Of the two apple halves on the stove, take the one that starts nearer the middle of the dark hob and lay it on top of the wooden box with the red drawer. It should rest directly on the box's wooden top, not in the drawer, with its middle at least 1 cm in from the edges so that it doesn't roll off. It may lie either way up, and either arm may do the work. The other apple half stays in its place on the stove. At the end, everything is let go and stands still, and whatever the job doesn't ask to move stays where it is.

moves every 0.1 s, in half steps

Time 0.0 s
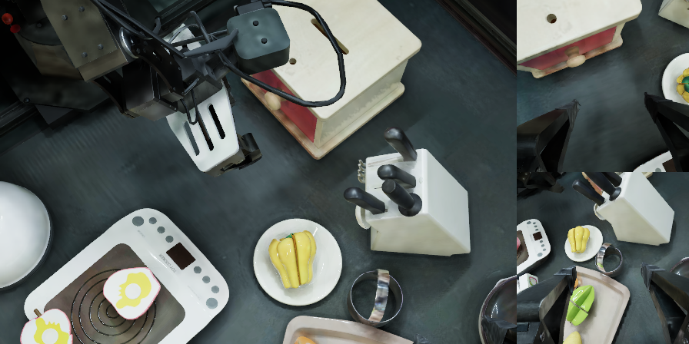C568 R539647276462551577592529525066 L494663332547587514536496407066

L490478490502516504500
L482456478502534507500
L460434448503556510500
L442424421501568511500
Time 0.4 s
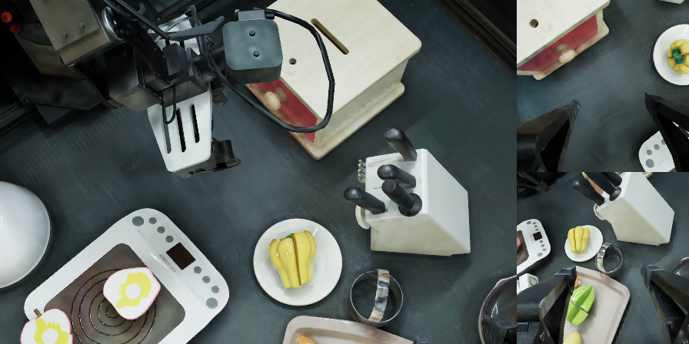C568 R539647276462551577592529525066 L489657328544590507511502401066

L423444404502576514500
L417464399500578516500
L414488396500578516500
L415506395502576517500
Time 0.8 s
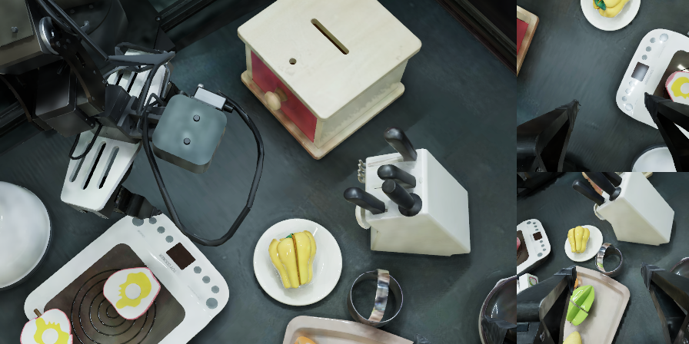C568 R539647276462551577592529525066 L474654312533594491461505408066

L418526400502576517500
L423538404500574516500
L443534424497556513500
L461526443497538510500
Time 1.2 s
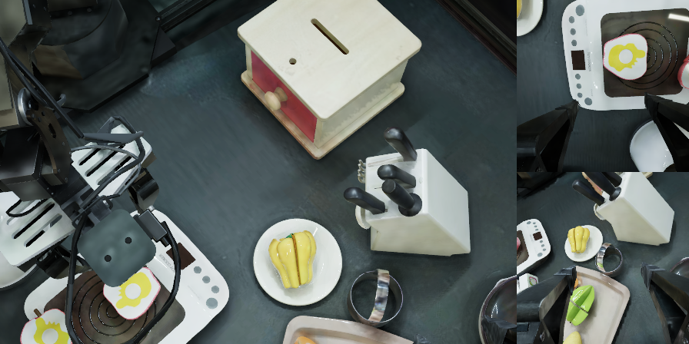C568 R539647276462551577592529525066 L462661300520597485427504431066

L481508462495518506500
L494496475495506503500
L499490482494500501500
L501488483493500499500
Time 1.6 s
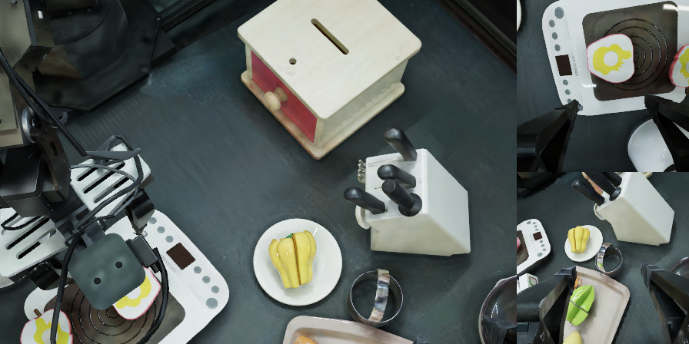C568 R539647276462551577592529525066 L459664297515598484422502438066

L502486484493498499500
L503486487493498499500
L501488488
L501492493
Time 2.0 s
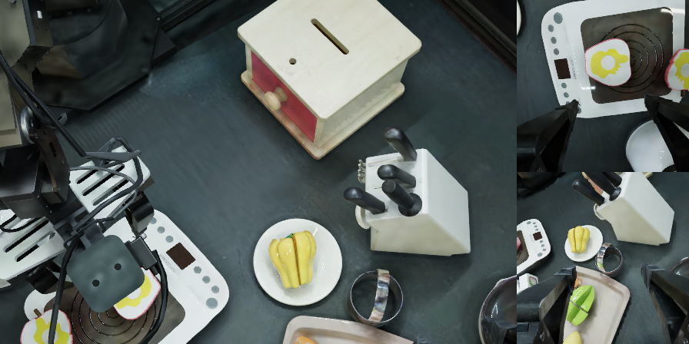C568 R539647276462551577592529525066 L459663296515597482422501437066

L501494496
L501494498
L501496498
hold
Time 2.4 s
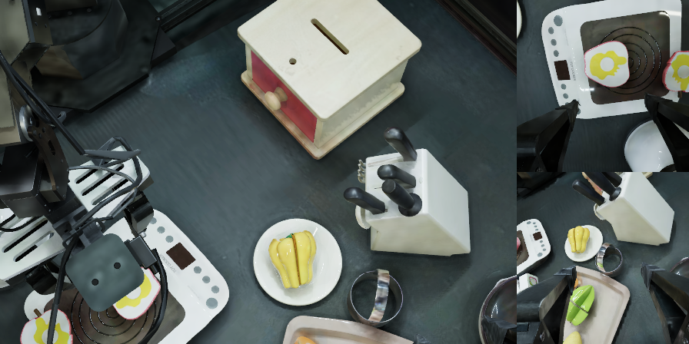C568 R539647276462551577592529525066 L459662295516597481422500437066

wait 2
L511504489
L523508477
L525522479
L520534488
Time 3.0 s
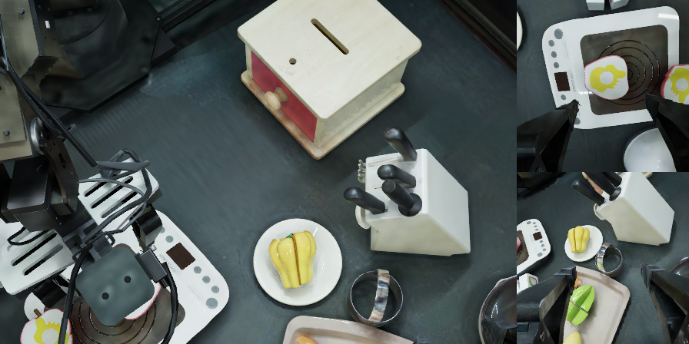C568 R539647276462551577592529525066 L462663292516597480422499437066

L513538493
L512538494
L511540499
L509542502
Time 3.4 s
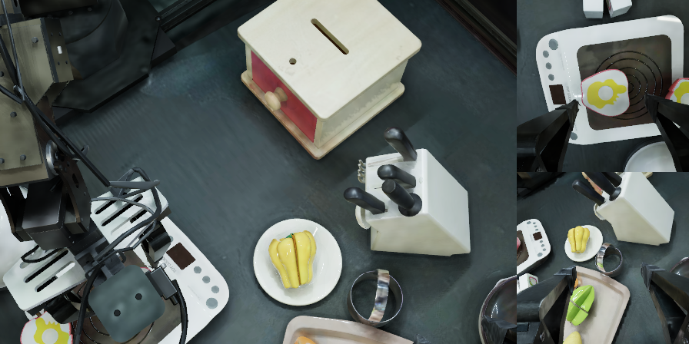C568 R539647276462551577592529525066 L463668289516596478422499437066

L508542506
L508542509507500501500
L506532512507500501500
L504524514
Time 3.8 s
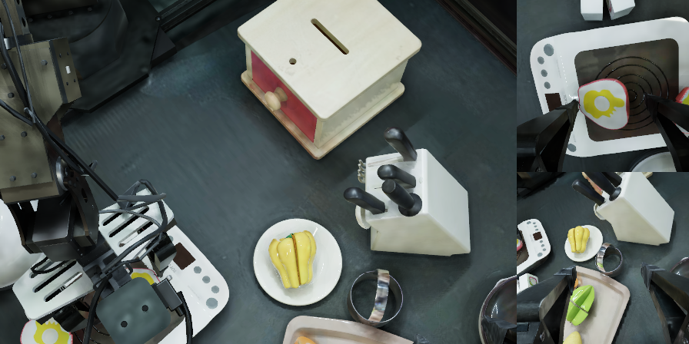C568 R539647276462551577592529525066 L464671288516596479422499438066

L503518512504500501495
L503516515504500501495
L503514515504498501490
L503514515506498502490
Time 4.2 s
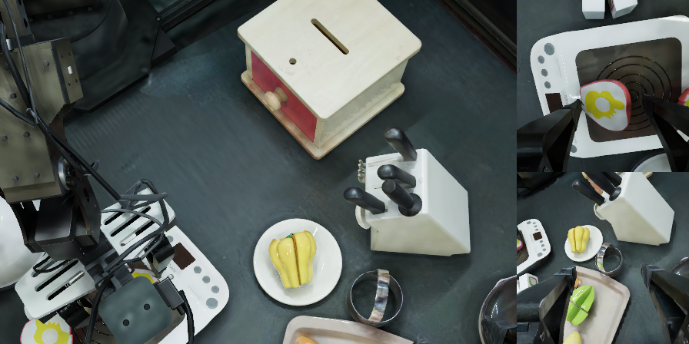C568 R539647276462551577592529525066 L464672289516597479422499437057

L503510510504500501490
L498510509504500501490
L498506506503500500490
L497502500500500500490
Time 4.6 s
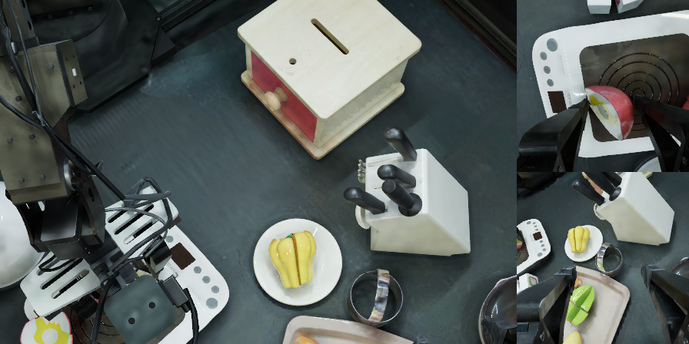C568 R539647276462551577592529525066 L465673290516597481422500437044

L498500499500502500490
L498500499500500500490
L498500499500500500490
L498500499500500500490
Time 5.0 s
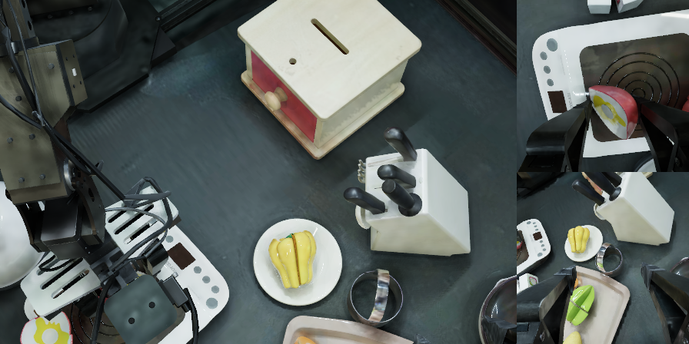C568 R539647276462551577592529525066 L465673290516597481422500437037

L498500499500500500490
L498500499500500500495
L500500500500500500495
L500500500500500500495
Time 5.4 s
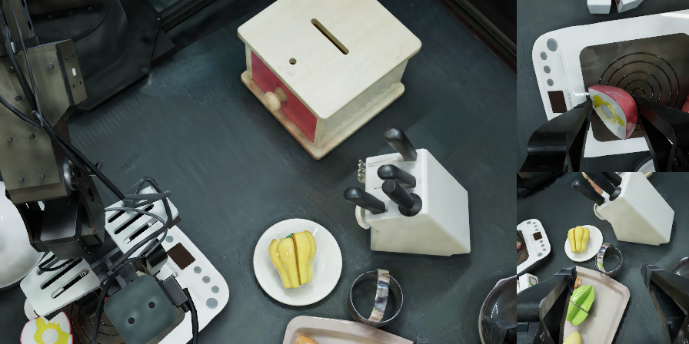C568 R539647276462552577592529525066 L465673290516597481422500437036

L500500500500500500505
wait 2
L497500498500500500515
L495498496500500500515
L495496496500500500527
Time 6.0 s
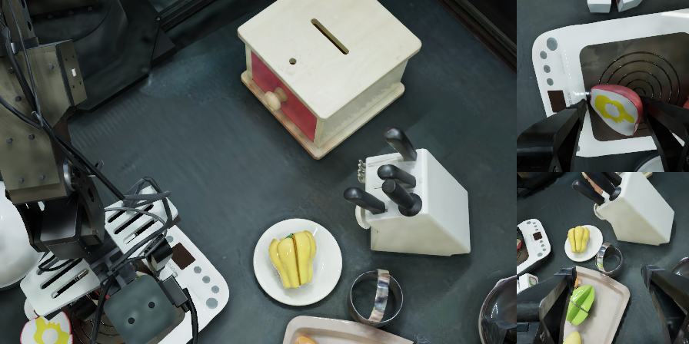C568 R539647276462552577592529525066 L464673290516597481422501437053

L495496493500500500519
L496496492498500499510
L496494492
L498494493
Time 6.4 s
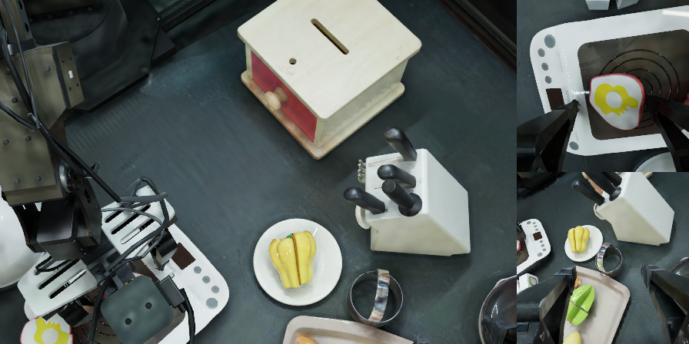C568 R539647276462552577592529525066 L464674290516597482422501437066

L498494493
L498494493
L501494493
L501494493
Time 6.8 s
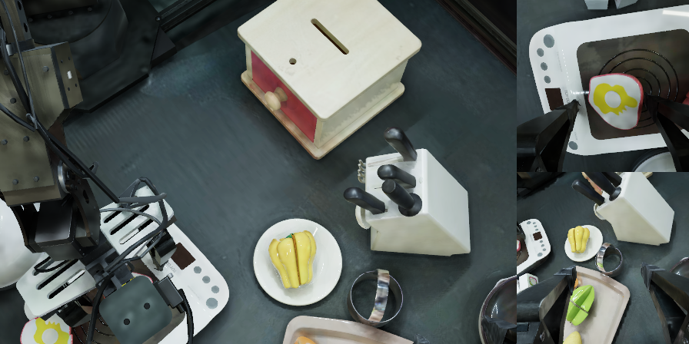C568 R539647276462552577592529525066 L464674290516597482422501437066

L501494493
L501496496
L500498497
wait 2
L501484498
L501472498
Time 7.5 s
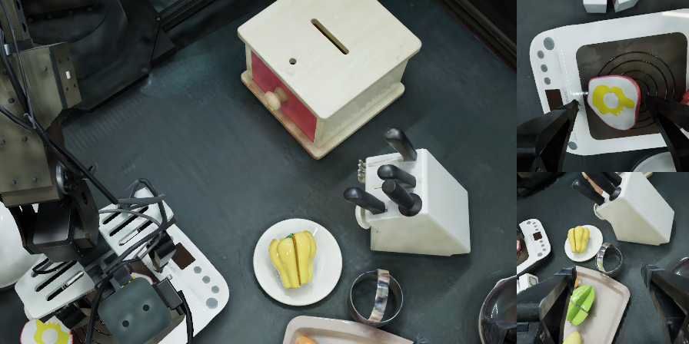C568 R539647276462552577592529525066 L464672290516597482422501437066

L501456498499498502500
L500446500499494502500
L498448499499472504500
L498454499501450506500
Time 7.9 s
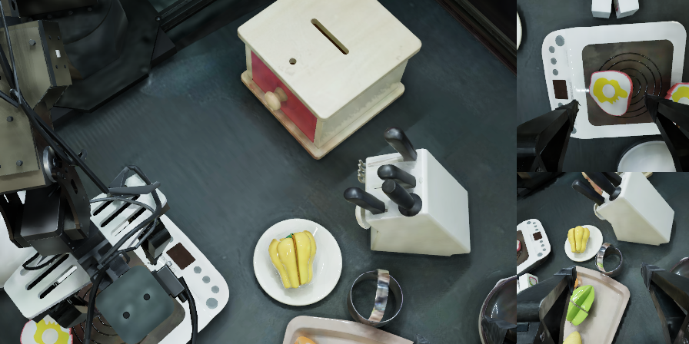C568 R539647276462552577592529525066 L464664289516597484431499428066

L498466499503424510500
L498474499503406512500
L497486498504396514500
L497494498506392515500
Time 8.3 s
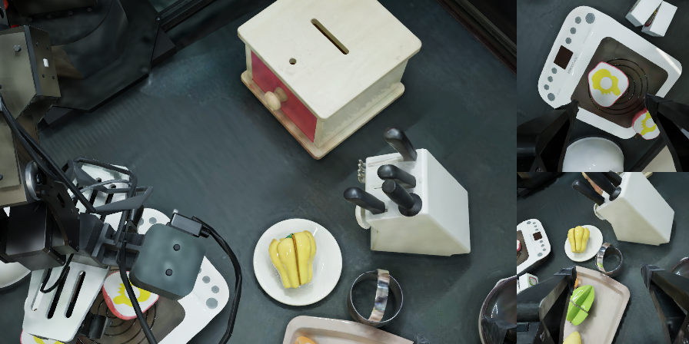C568 R539647276462552577592529525066 L463659288516599494485496401066

L496500499506398515500
L497504500506402515500
L500504500506426512500
L505504504505444509500
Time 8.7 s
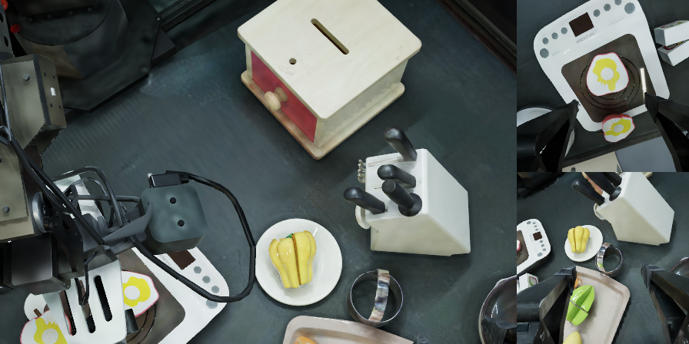C568 R539647276462552577592529525066 L461659287509600503539499408066

L505504504503468505500
L505504504503486502500
L506504505
L505506507
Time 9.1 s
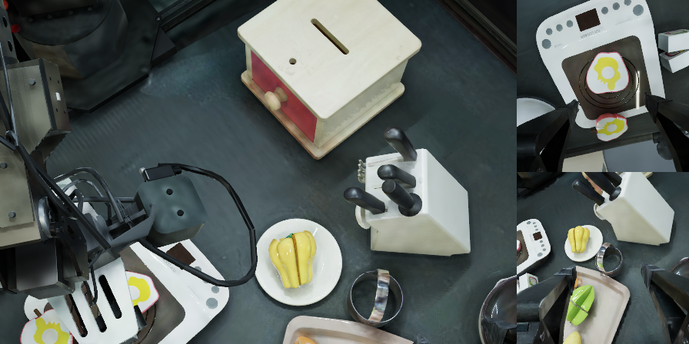C568 R539647276462552577592529525066 L461659287507600504547500412066

L505506507
L505506507
L505504507
L502504504
hold
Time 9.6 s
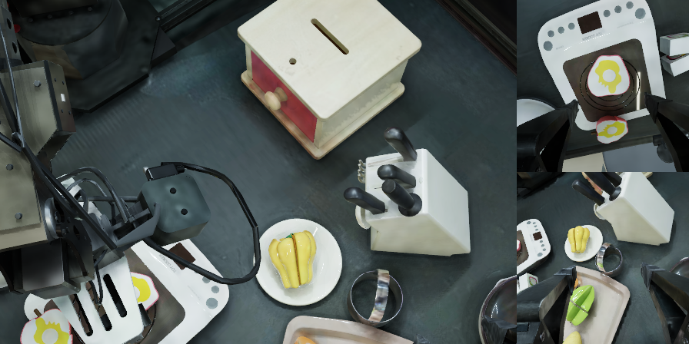C568 R539647276463552577592529525066 L462659287507600505548501412066

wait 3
L503518505
L508534506
L508538506
L505536507
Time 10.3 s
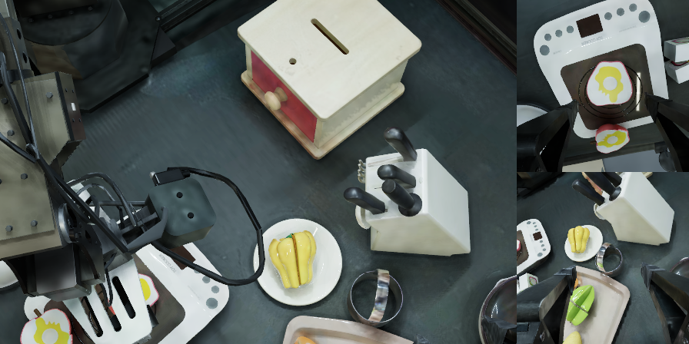C568 R539647276463552577592529525066 L463664288507600505548501413066

L502534507
L503534505
L503532505
L503530505
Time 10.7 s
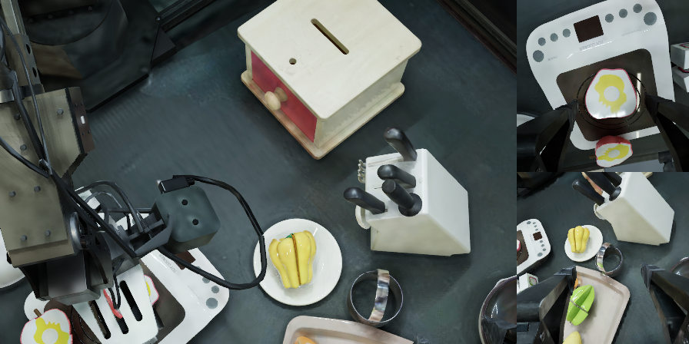C568 R539647276463552577592529525066 L463669288507600505548501412066

L503530505
L502528504
L501520506
L501510506
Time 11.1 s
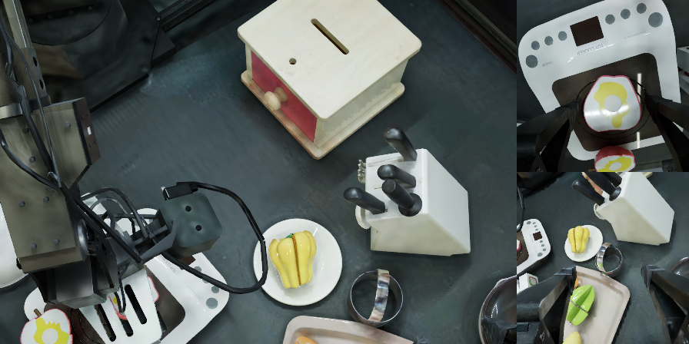C568 R539647276463552577592529525066 L463673288507600505548501412066

L501504506500500500495
L502504504500500500495
L502504504500500500490
L500502503500500500490
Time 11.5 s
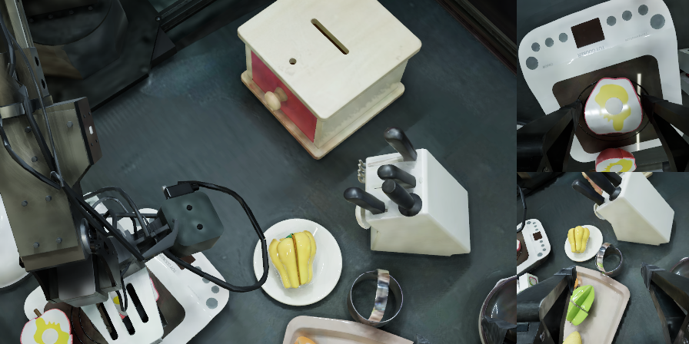C568 R539647276463552577592529525066 L464673289507600505548501412057

L500502503500500500490
L499500502500502500490
L500498500500502500490
L500498500500500500490
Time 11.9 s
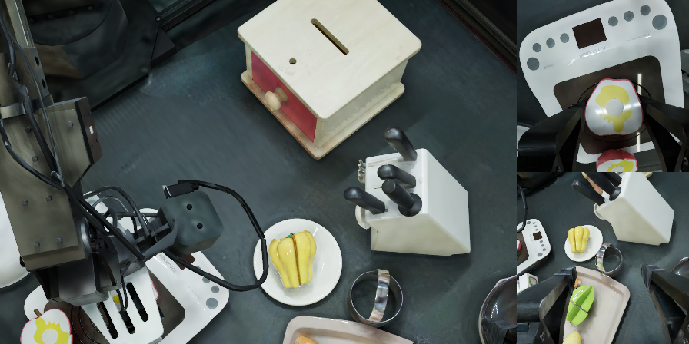C568 R539647276463552577592529525066 L464674289507600505548501412045

L500498497500500500490
L500498497500500500490
L500498497500500500490
L500498500500500500505
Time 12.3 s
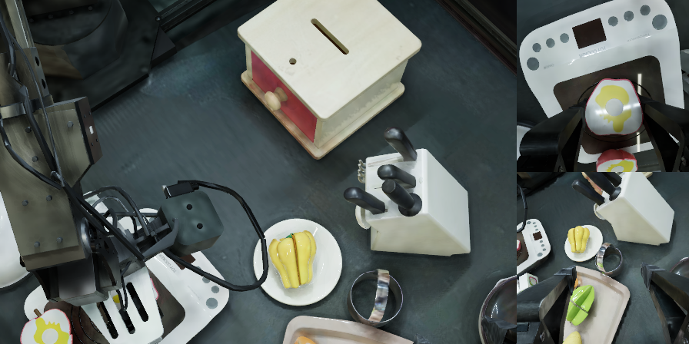C568 R539647276463552577592529525066 L464674289507600505548501412043

hold
hold
hold
hold
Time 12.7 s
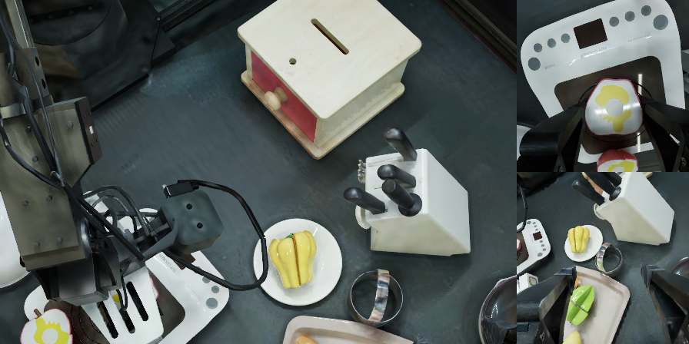C568 R539647276463552577592529525066 L464674289507600505548502412044

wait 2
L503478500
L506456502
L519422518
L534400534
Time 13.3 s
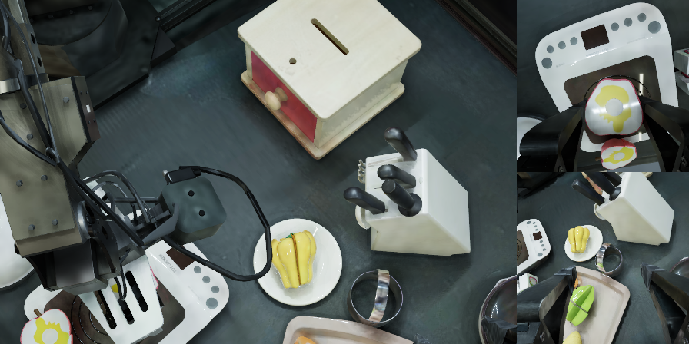C568 R539647276463552577592529525066 L465666291507600506547502412044

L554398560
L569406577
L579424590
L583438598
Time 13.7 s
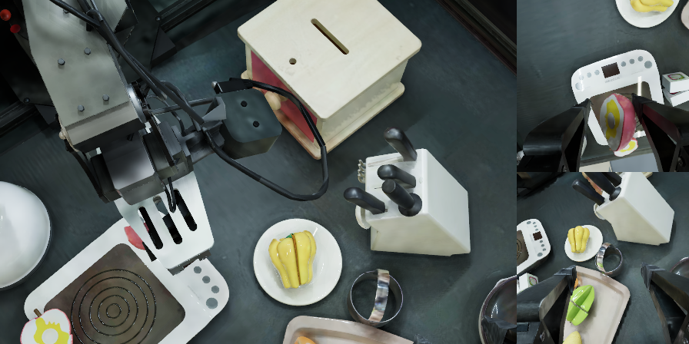C568 R539647276463552577592529525066 L478649304507600504547501412039

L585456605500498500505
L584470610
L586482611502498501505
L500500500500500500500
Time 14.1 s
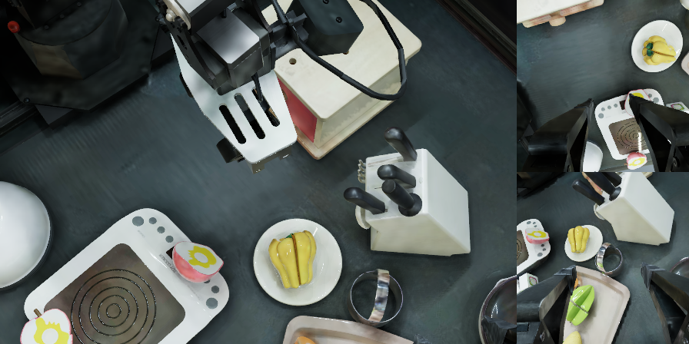C568 R539647276463552577592529525066 L493643321507600504549500413034

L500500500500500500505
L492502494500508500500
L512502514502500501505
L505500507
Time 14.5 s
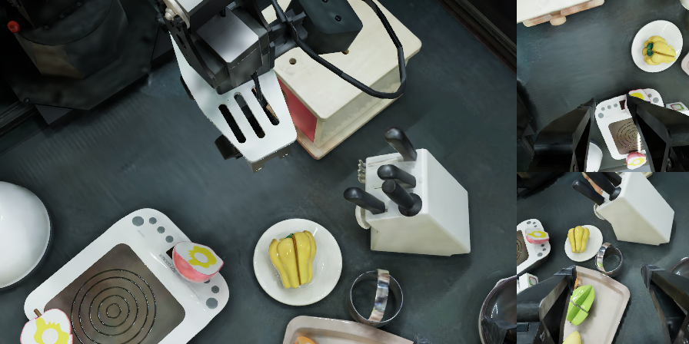C568 R539647276463552577592529525066 L492643321507600504547500412029

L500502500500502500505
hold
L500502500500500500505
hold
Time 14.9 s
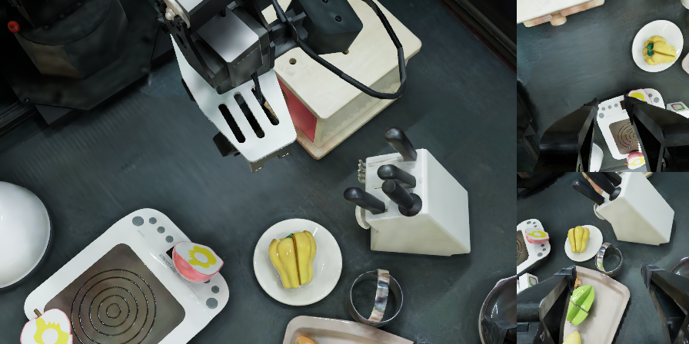C568 R539647276463552577592529525066 L492643321507600504547500412023

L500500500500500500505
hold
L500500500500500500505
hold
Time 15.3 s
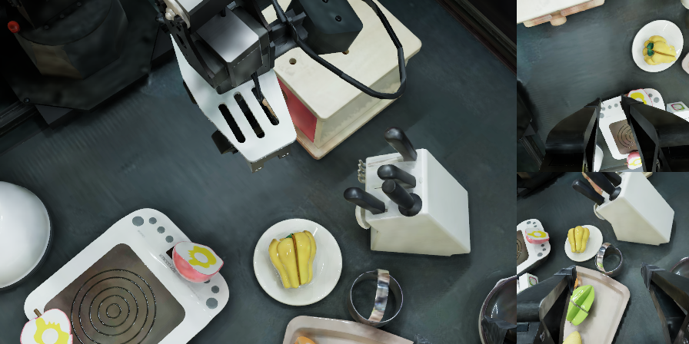C568 R539647276463552577592529525066 L492643321507600504547500412017

L500500500500500500505
hold
L500500500500500500505
hold
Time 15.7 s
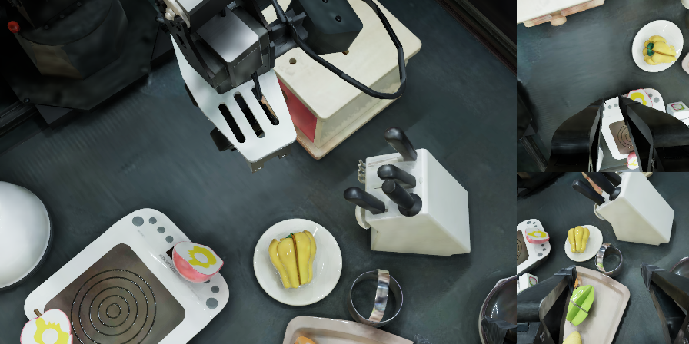C568 R539647276463552577592529525066 L492643321507600504547500412011

L500500500500500500505
hold
L500500500500500500505
hold
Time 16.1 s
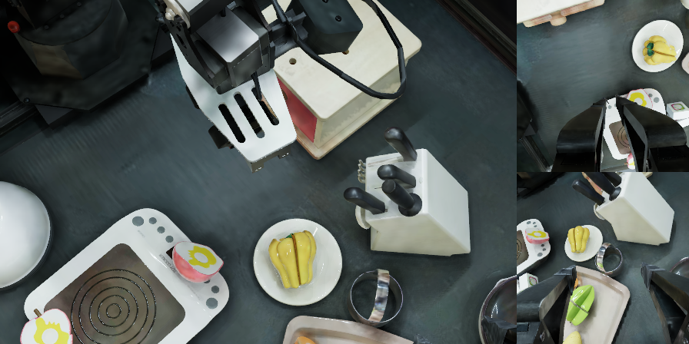C568 R539647276463552577592529525066 L492643321507600504547500412007

L500500500500500500505
hold
L500500500500500500505
hold
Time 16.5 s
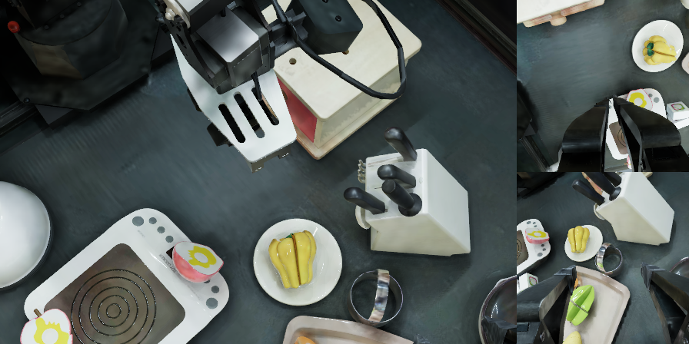C568 R539647276463552577592529525066 L492643321507600504547500412000

L500500500500500500505
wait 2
L492514481501492498540
L484528465502484497540
L466552430505472497540
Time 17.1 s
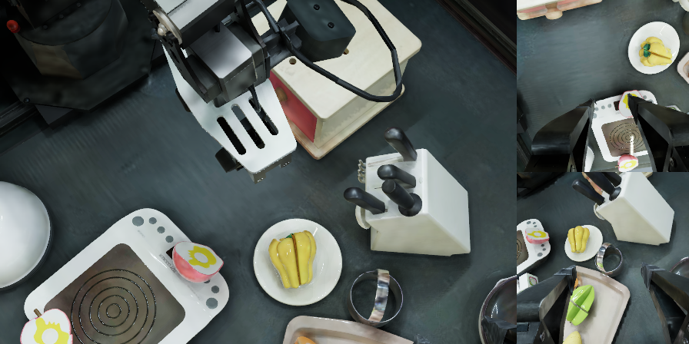C568 R539647276463552577592529525066 L491646317509600505555499416038

L451570408508464496535
L447574400511462496523
L453568402509464495510
L466554427507474495500
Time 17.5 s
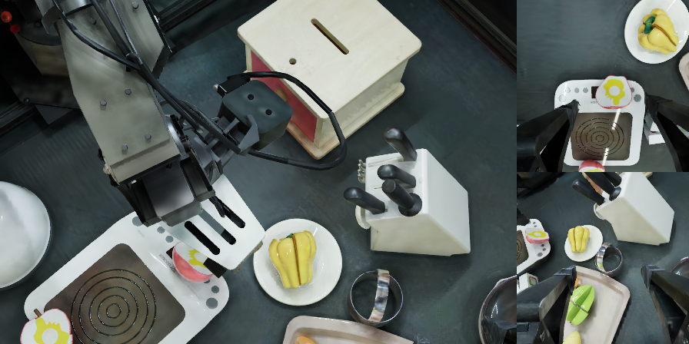C568 R539647276463552577592529525066 L483658301509599512573502432066

L477542449505482497500
L488522473501490498500
L496508486
L498502493
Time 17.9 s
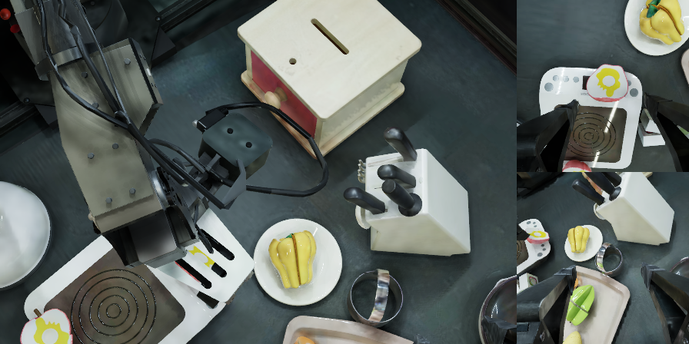C568 R539647276463552577592529525066 L481661297510599514577501437066

L497502495
L497502495
L497502495
L498500496
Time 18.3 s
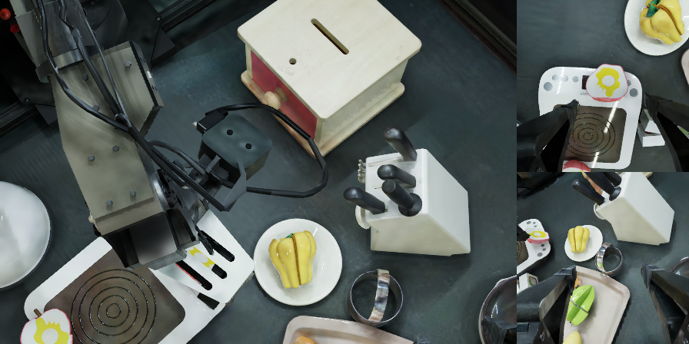C568 R539647276463552577592529525066 L481662297510599514578501437066

L497500498
hold
hold
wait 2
L499514504
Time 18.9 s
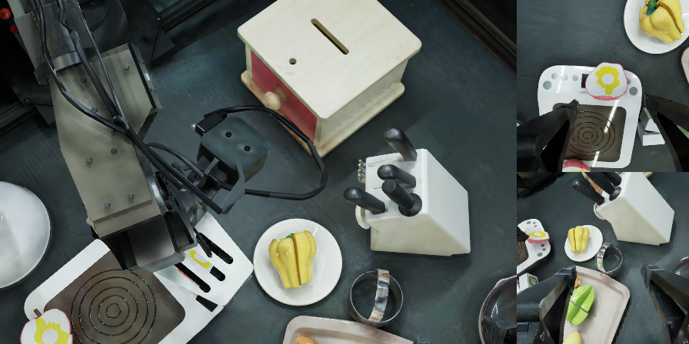C568 R539647276463552577592529525066 L481662296510599514578501437066

L497530508
L497540510
L499540514
L502538514
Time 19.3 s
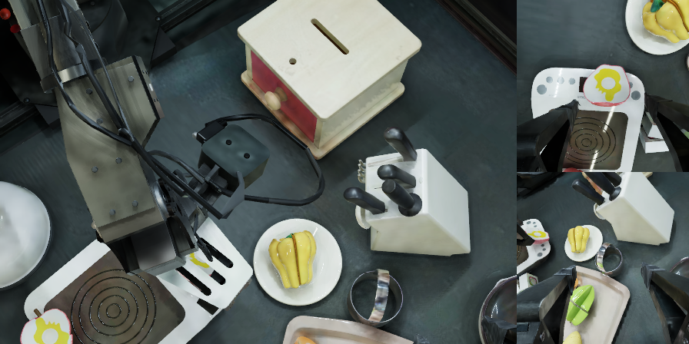C568 R539647276463552577592529525066 L480667296510599513577500437066

L502534514
L502534514
L502534514
L503534515
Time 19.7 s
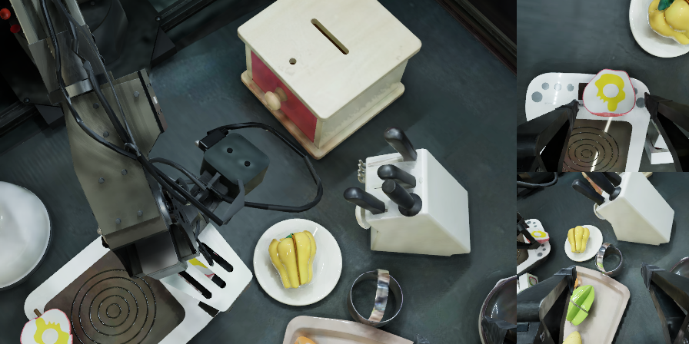C568 R539647276463552577592529525066 L480672297510599513577500436066

L505532517
L505522517
L503514515
L503508512504498501495
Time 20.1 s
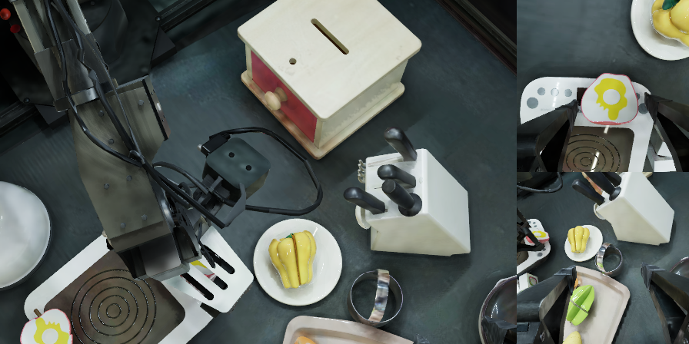C568 R539647276463552577592529525066 L481674297510599513577500436065

L503508512504498501495
L503506512503498500490
L504504511503498500490
L503504510502498501490
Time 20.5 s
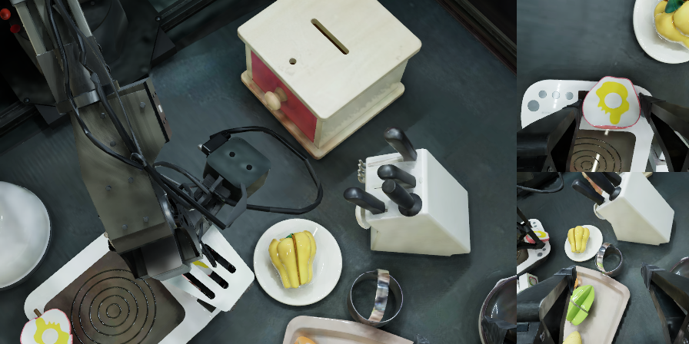C568 R539647276463552577592529525066 L481675298510599514577501436053

L501502506500500500490
L499502504500500500490
L500500503500500500490
L499500502500500500490
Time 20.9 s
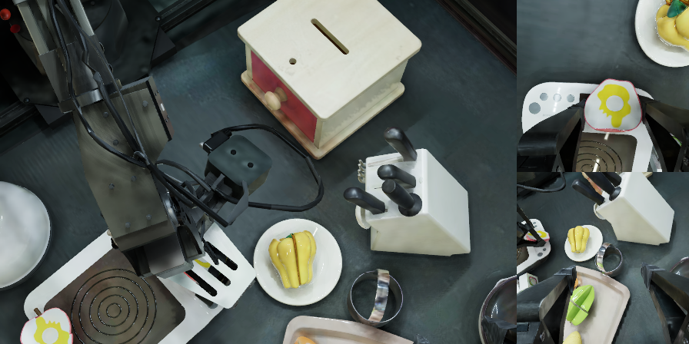C568 R539647276463552577592529525066 L481675298510598514577501437045

L499500502500500500490
L499500502500500500495
L500498500500500500495
L500498500500500500495
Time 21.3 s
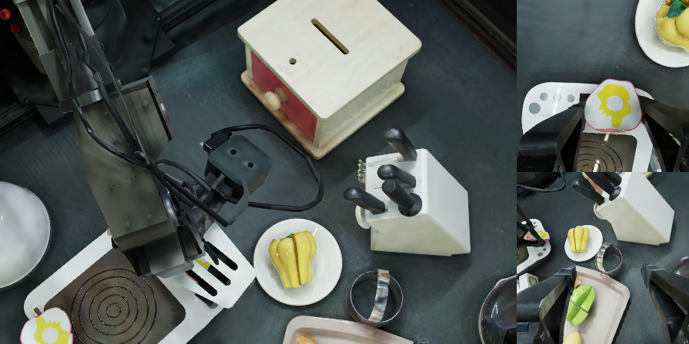C568 R539647276463552577592529525066 L481675298510598514577501437044

L500498500500500500505
hold
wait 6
L502480501501500498500
L503458502504500495500
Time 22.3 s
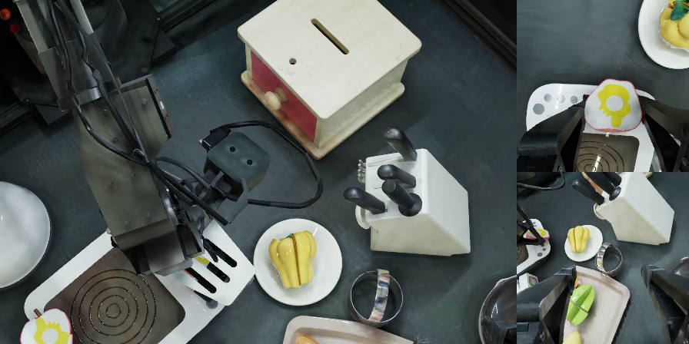C568 R539647276463552577592529525066 L481674300510598516578503437044

L514422514506500492500
L524394521509502489500
L541388545511502486500
L555394566513502487500
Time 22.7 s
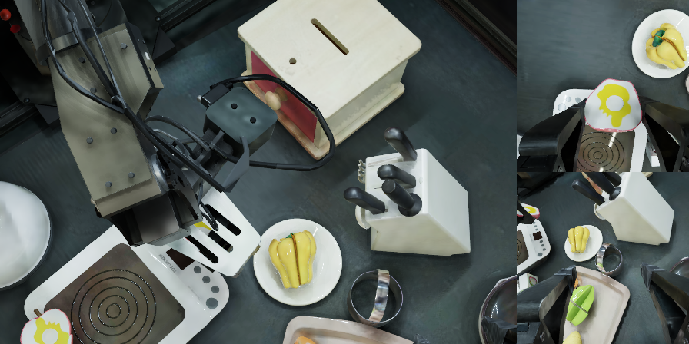C568 R539647276463552577592529525066 L485658306515596523577503436044

L570410583512500484500
L575424595512498484500
L580442602514500486500
L580458611516500487500
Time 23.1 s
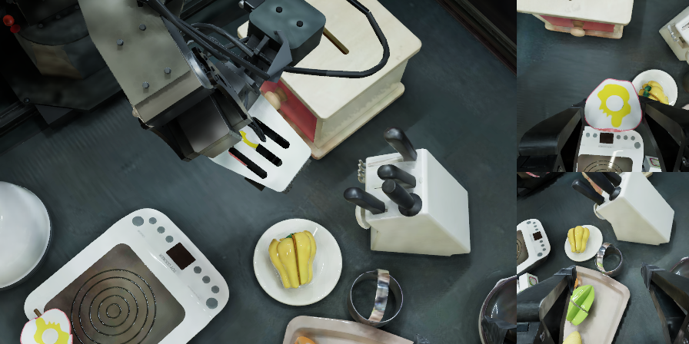C568 R539647276463552577592529525066 L498646323522593530577502436044

L579480616516500487500
L581494617517500485500
L577516606513500487500
L571532597510500490500
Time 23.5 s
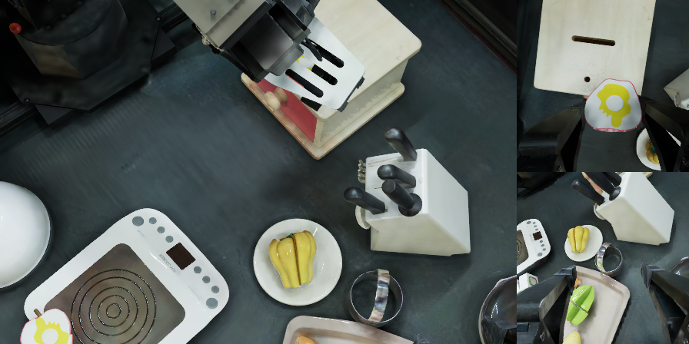C568 R539647276463552577592529525066 L511646343528588538578502437044

L551538568507502495500
L535538543
L520536520
L513534510
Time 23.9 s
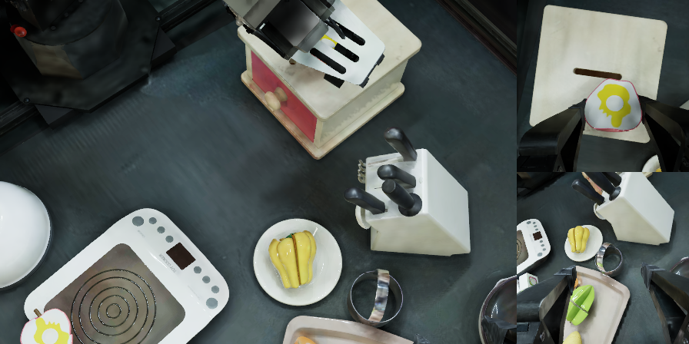C568 R539647276463552577592529525066 L516651350530587539578501438044

L508524503
L506514502
L506508502
L504508501
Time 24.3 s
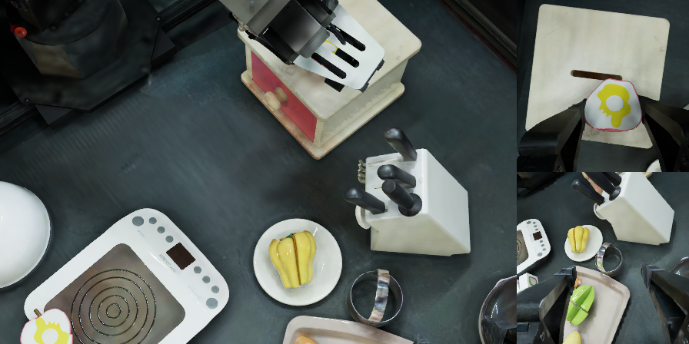C568 R539647276463552577592529525066 L516653351530587539577502437044

L503506502
L502502501
hold
hold
hold
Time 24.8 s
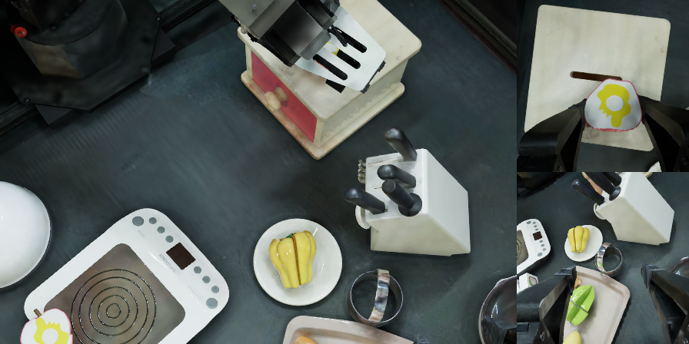C568 R539647276463552577592529525066 L517654351530587539577502437044

L500500500500500500523
L500500500500500500523
L501500498498500499515
hold
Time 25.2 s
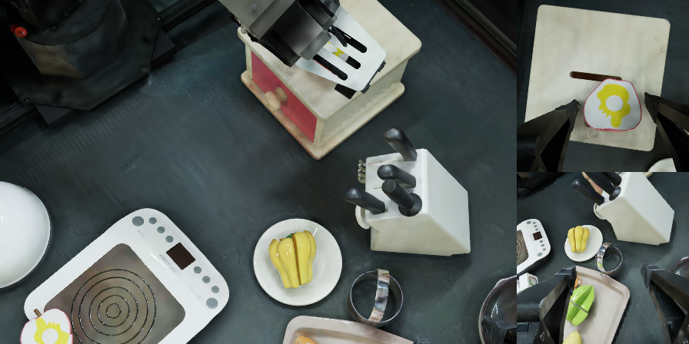C568 R539647276463552577592529525066 L517654351530587539577502437066

hold
hold
hold
L491482493
L485462483
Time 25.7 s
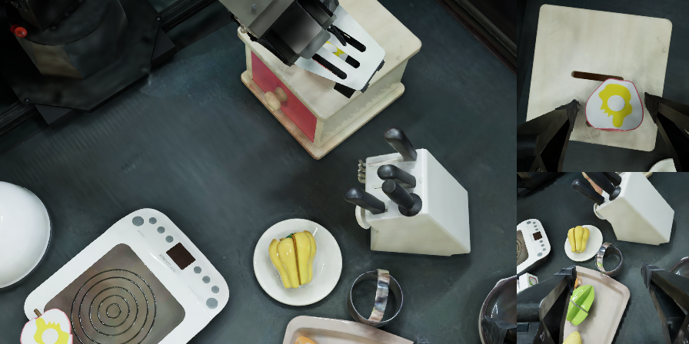C568 R539647276463552577592529525066 L516653351529587540578503437066

L471432469
L462410455
L458418462
L462434470
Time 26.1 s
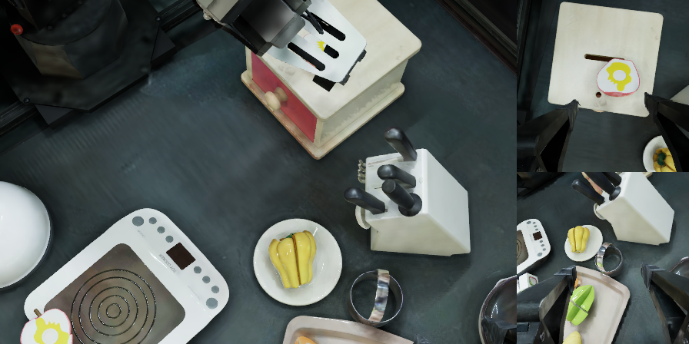C568 R539647276463552577592529525066 L509642347529587540578503437066

L476460481
L491478485
L500488487
L501490488
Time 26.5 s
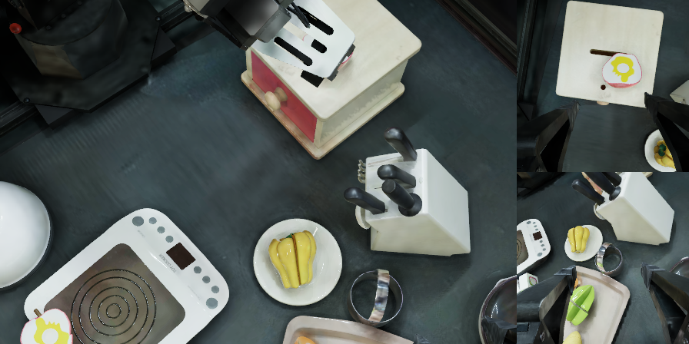C568 R539647276463552577592529525066 L507639346529587540578503437066

L501488488
L501488488
L501492493
L501496496
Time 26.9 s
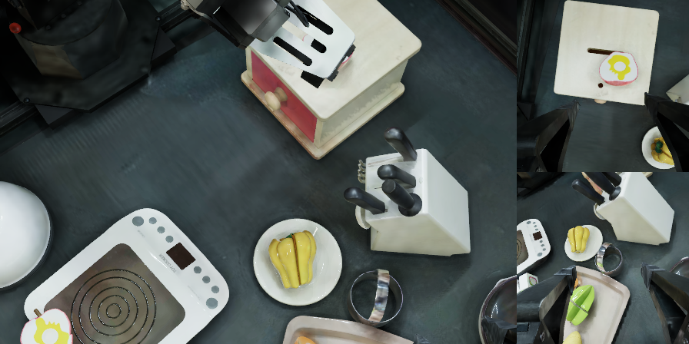C568 R539647276463552577592529525066 L507638345530587539577502437066

hold
hold
hold
hold
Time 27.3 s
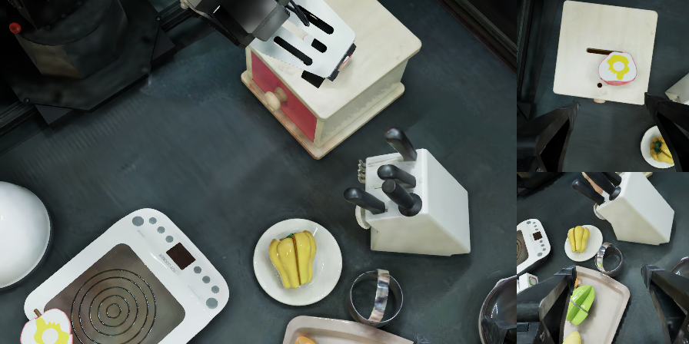C568 R539647276463552577592529525066 L508638345530587539577501437066

hold
hold
hold
hold
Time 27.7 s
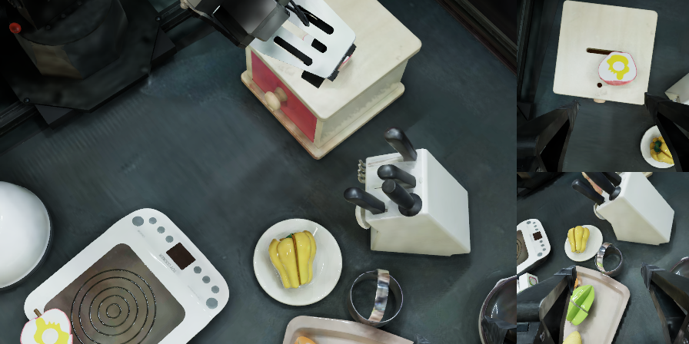C568 R539647276463552577592529525066 L508638345530587539577501437066

hold
hold
hold
hold
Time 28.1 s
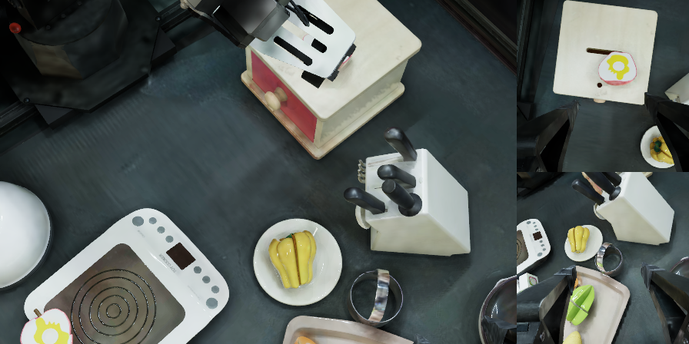C568 R539647276463552577592529525066 L508638345530587539577501437066

done
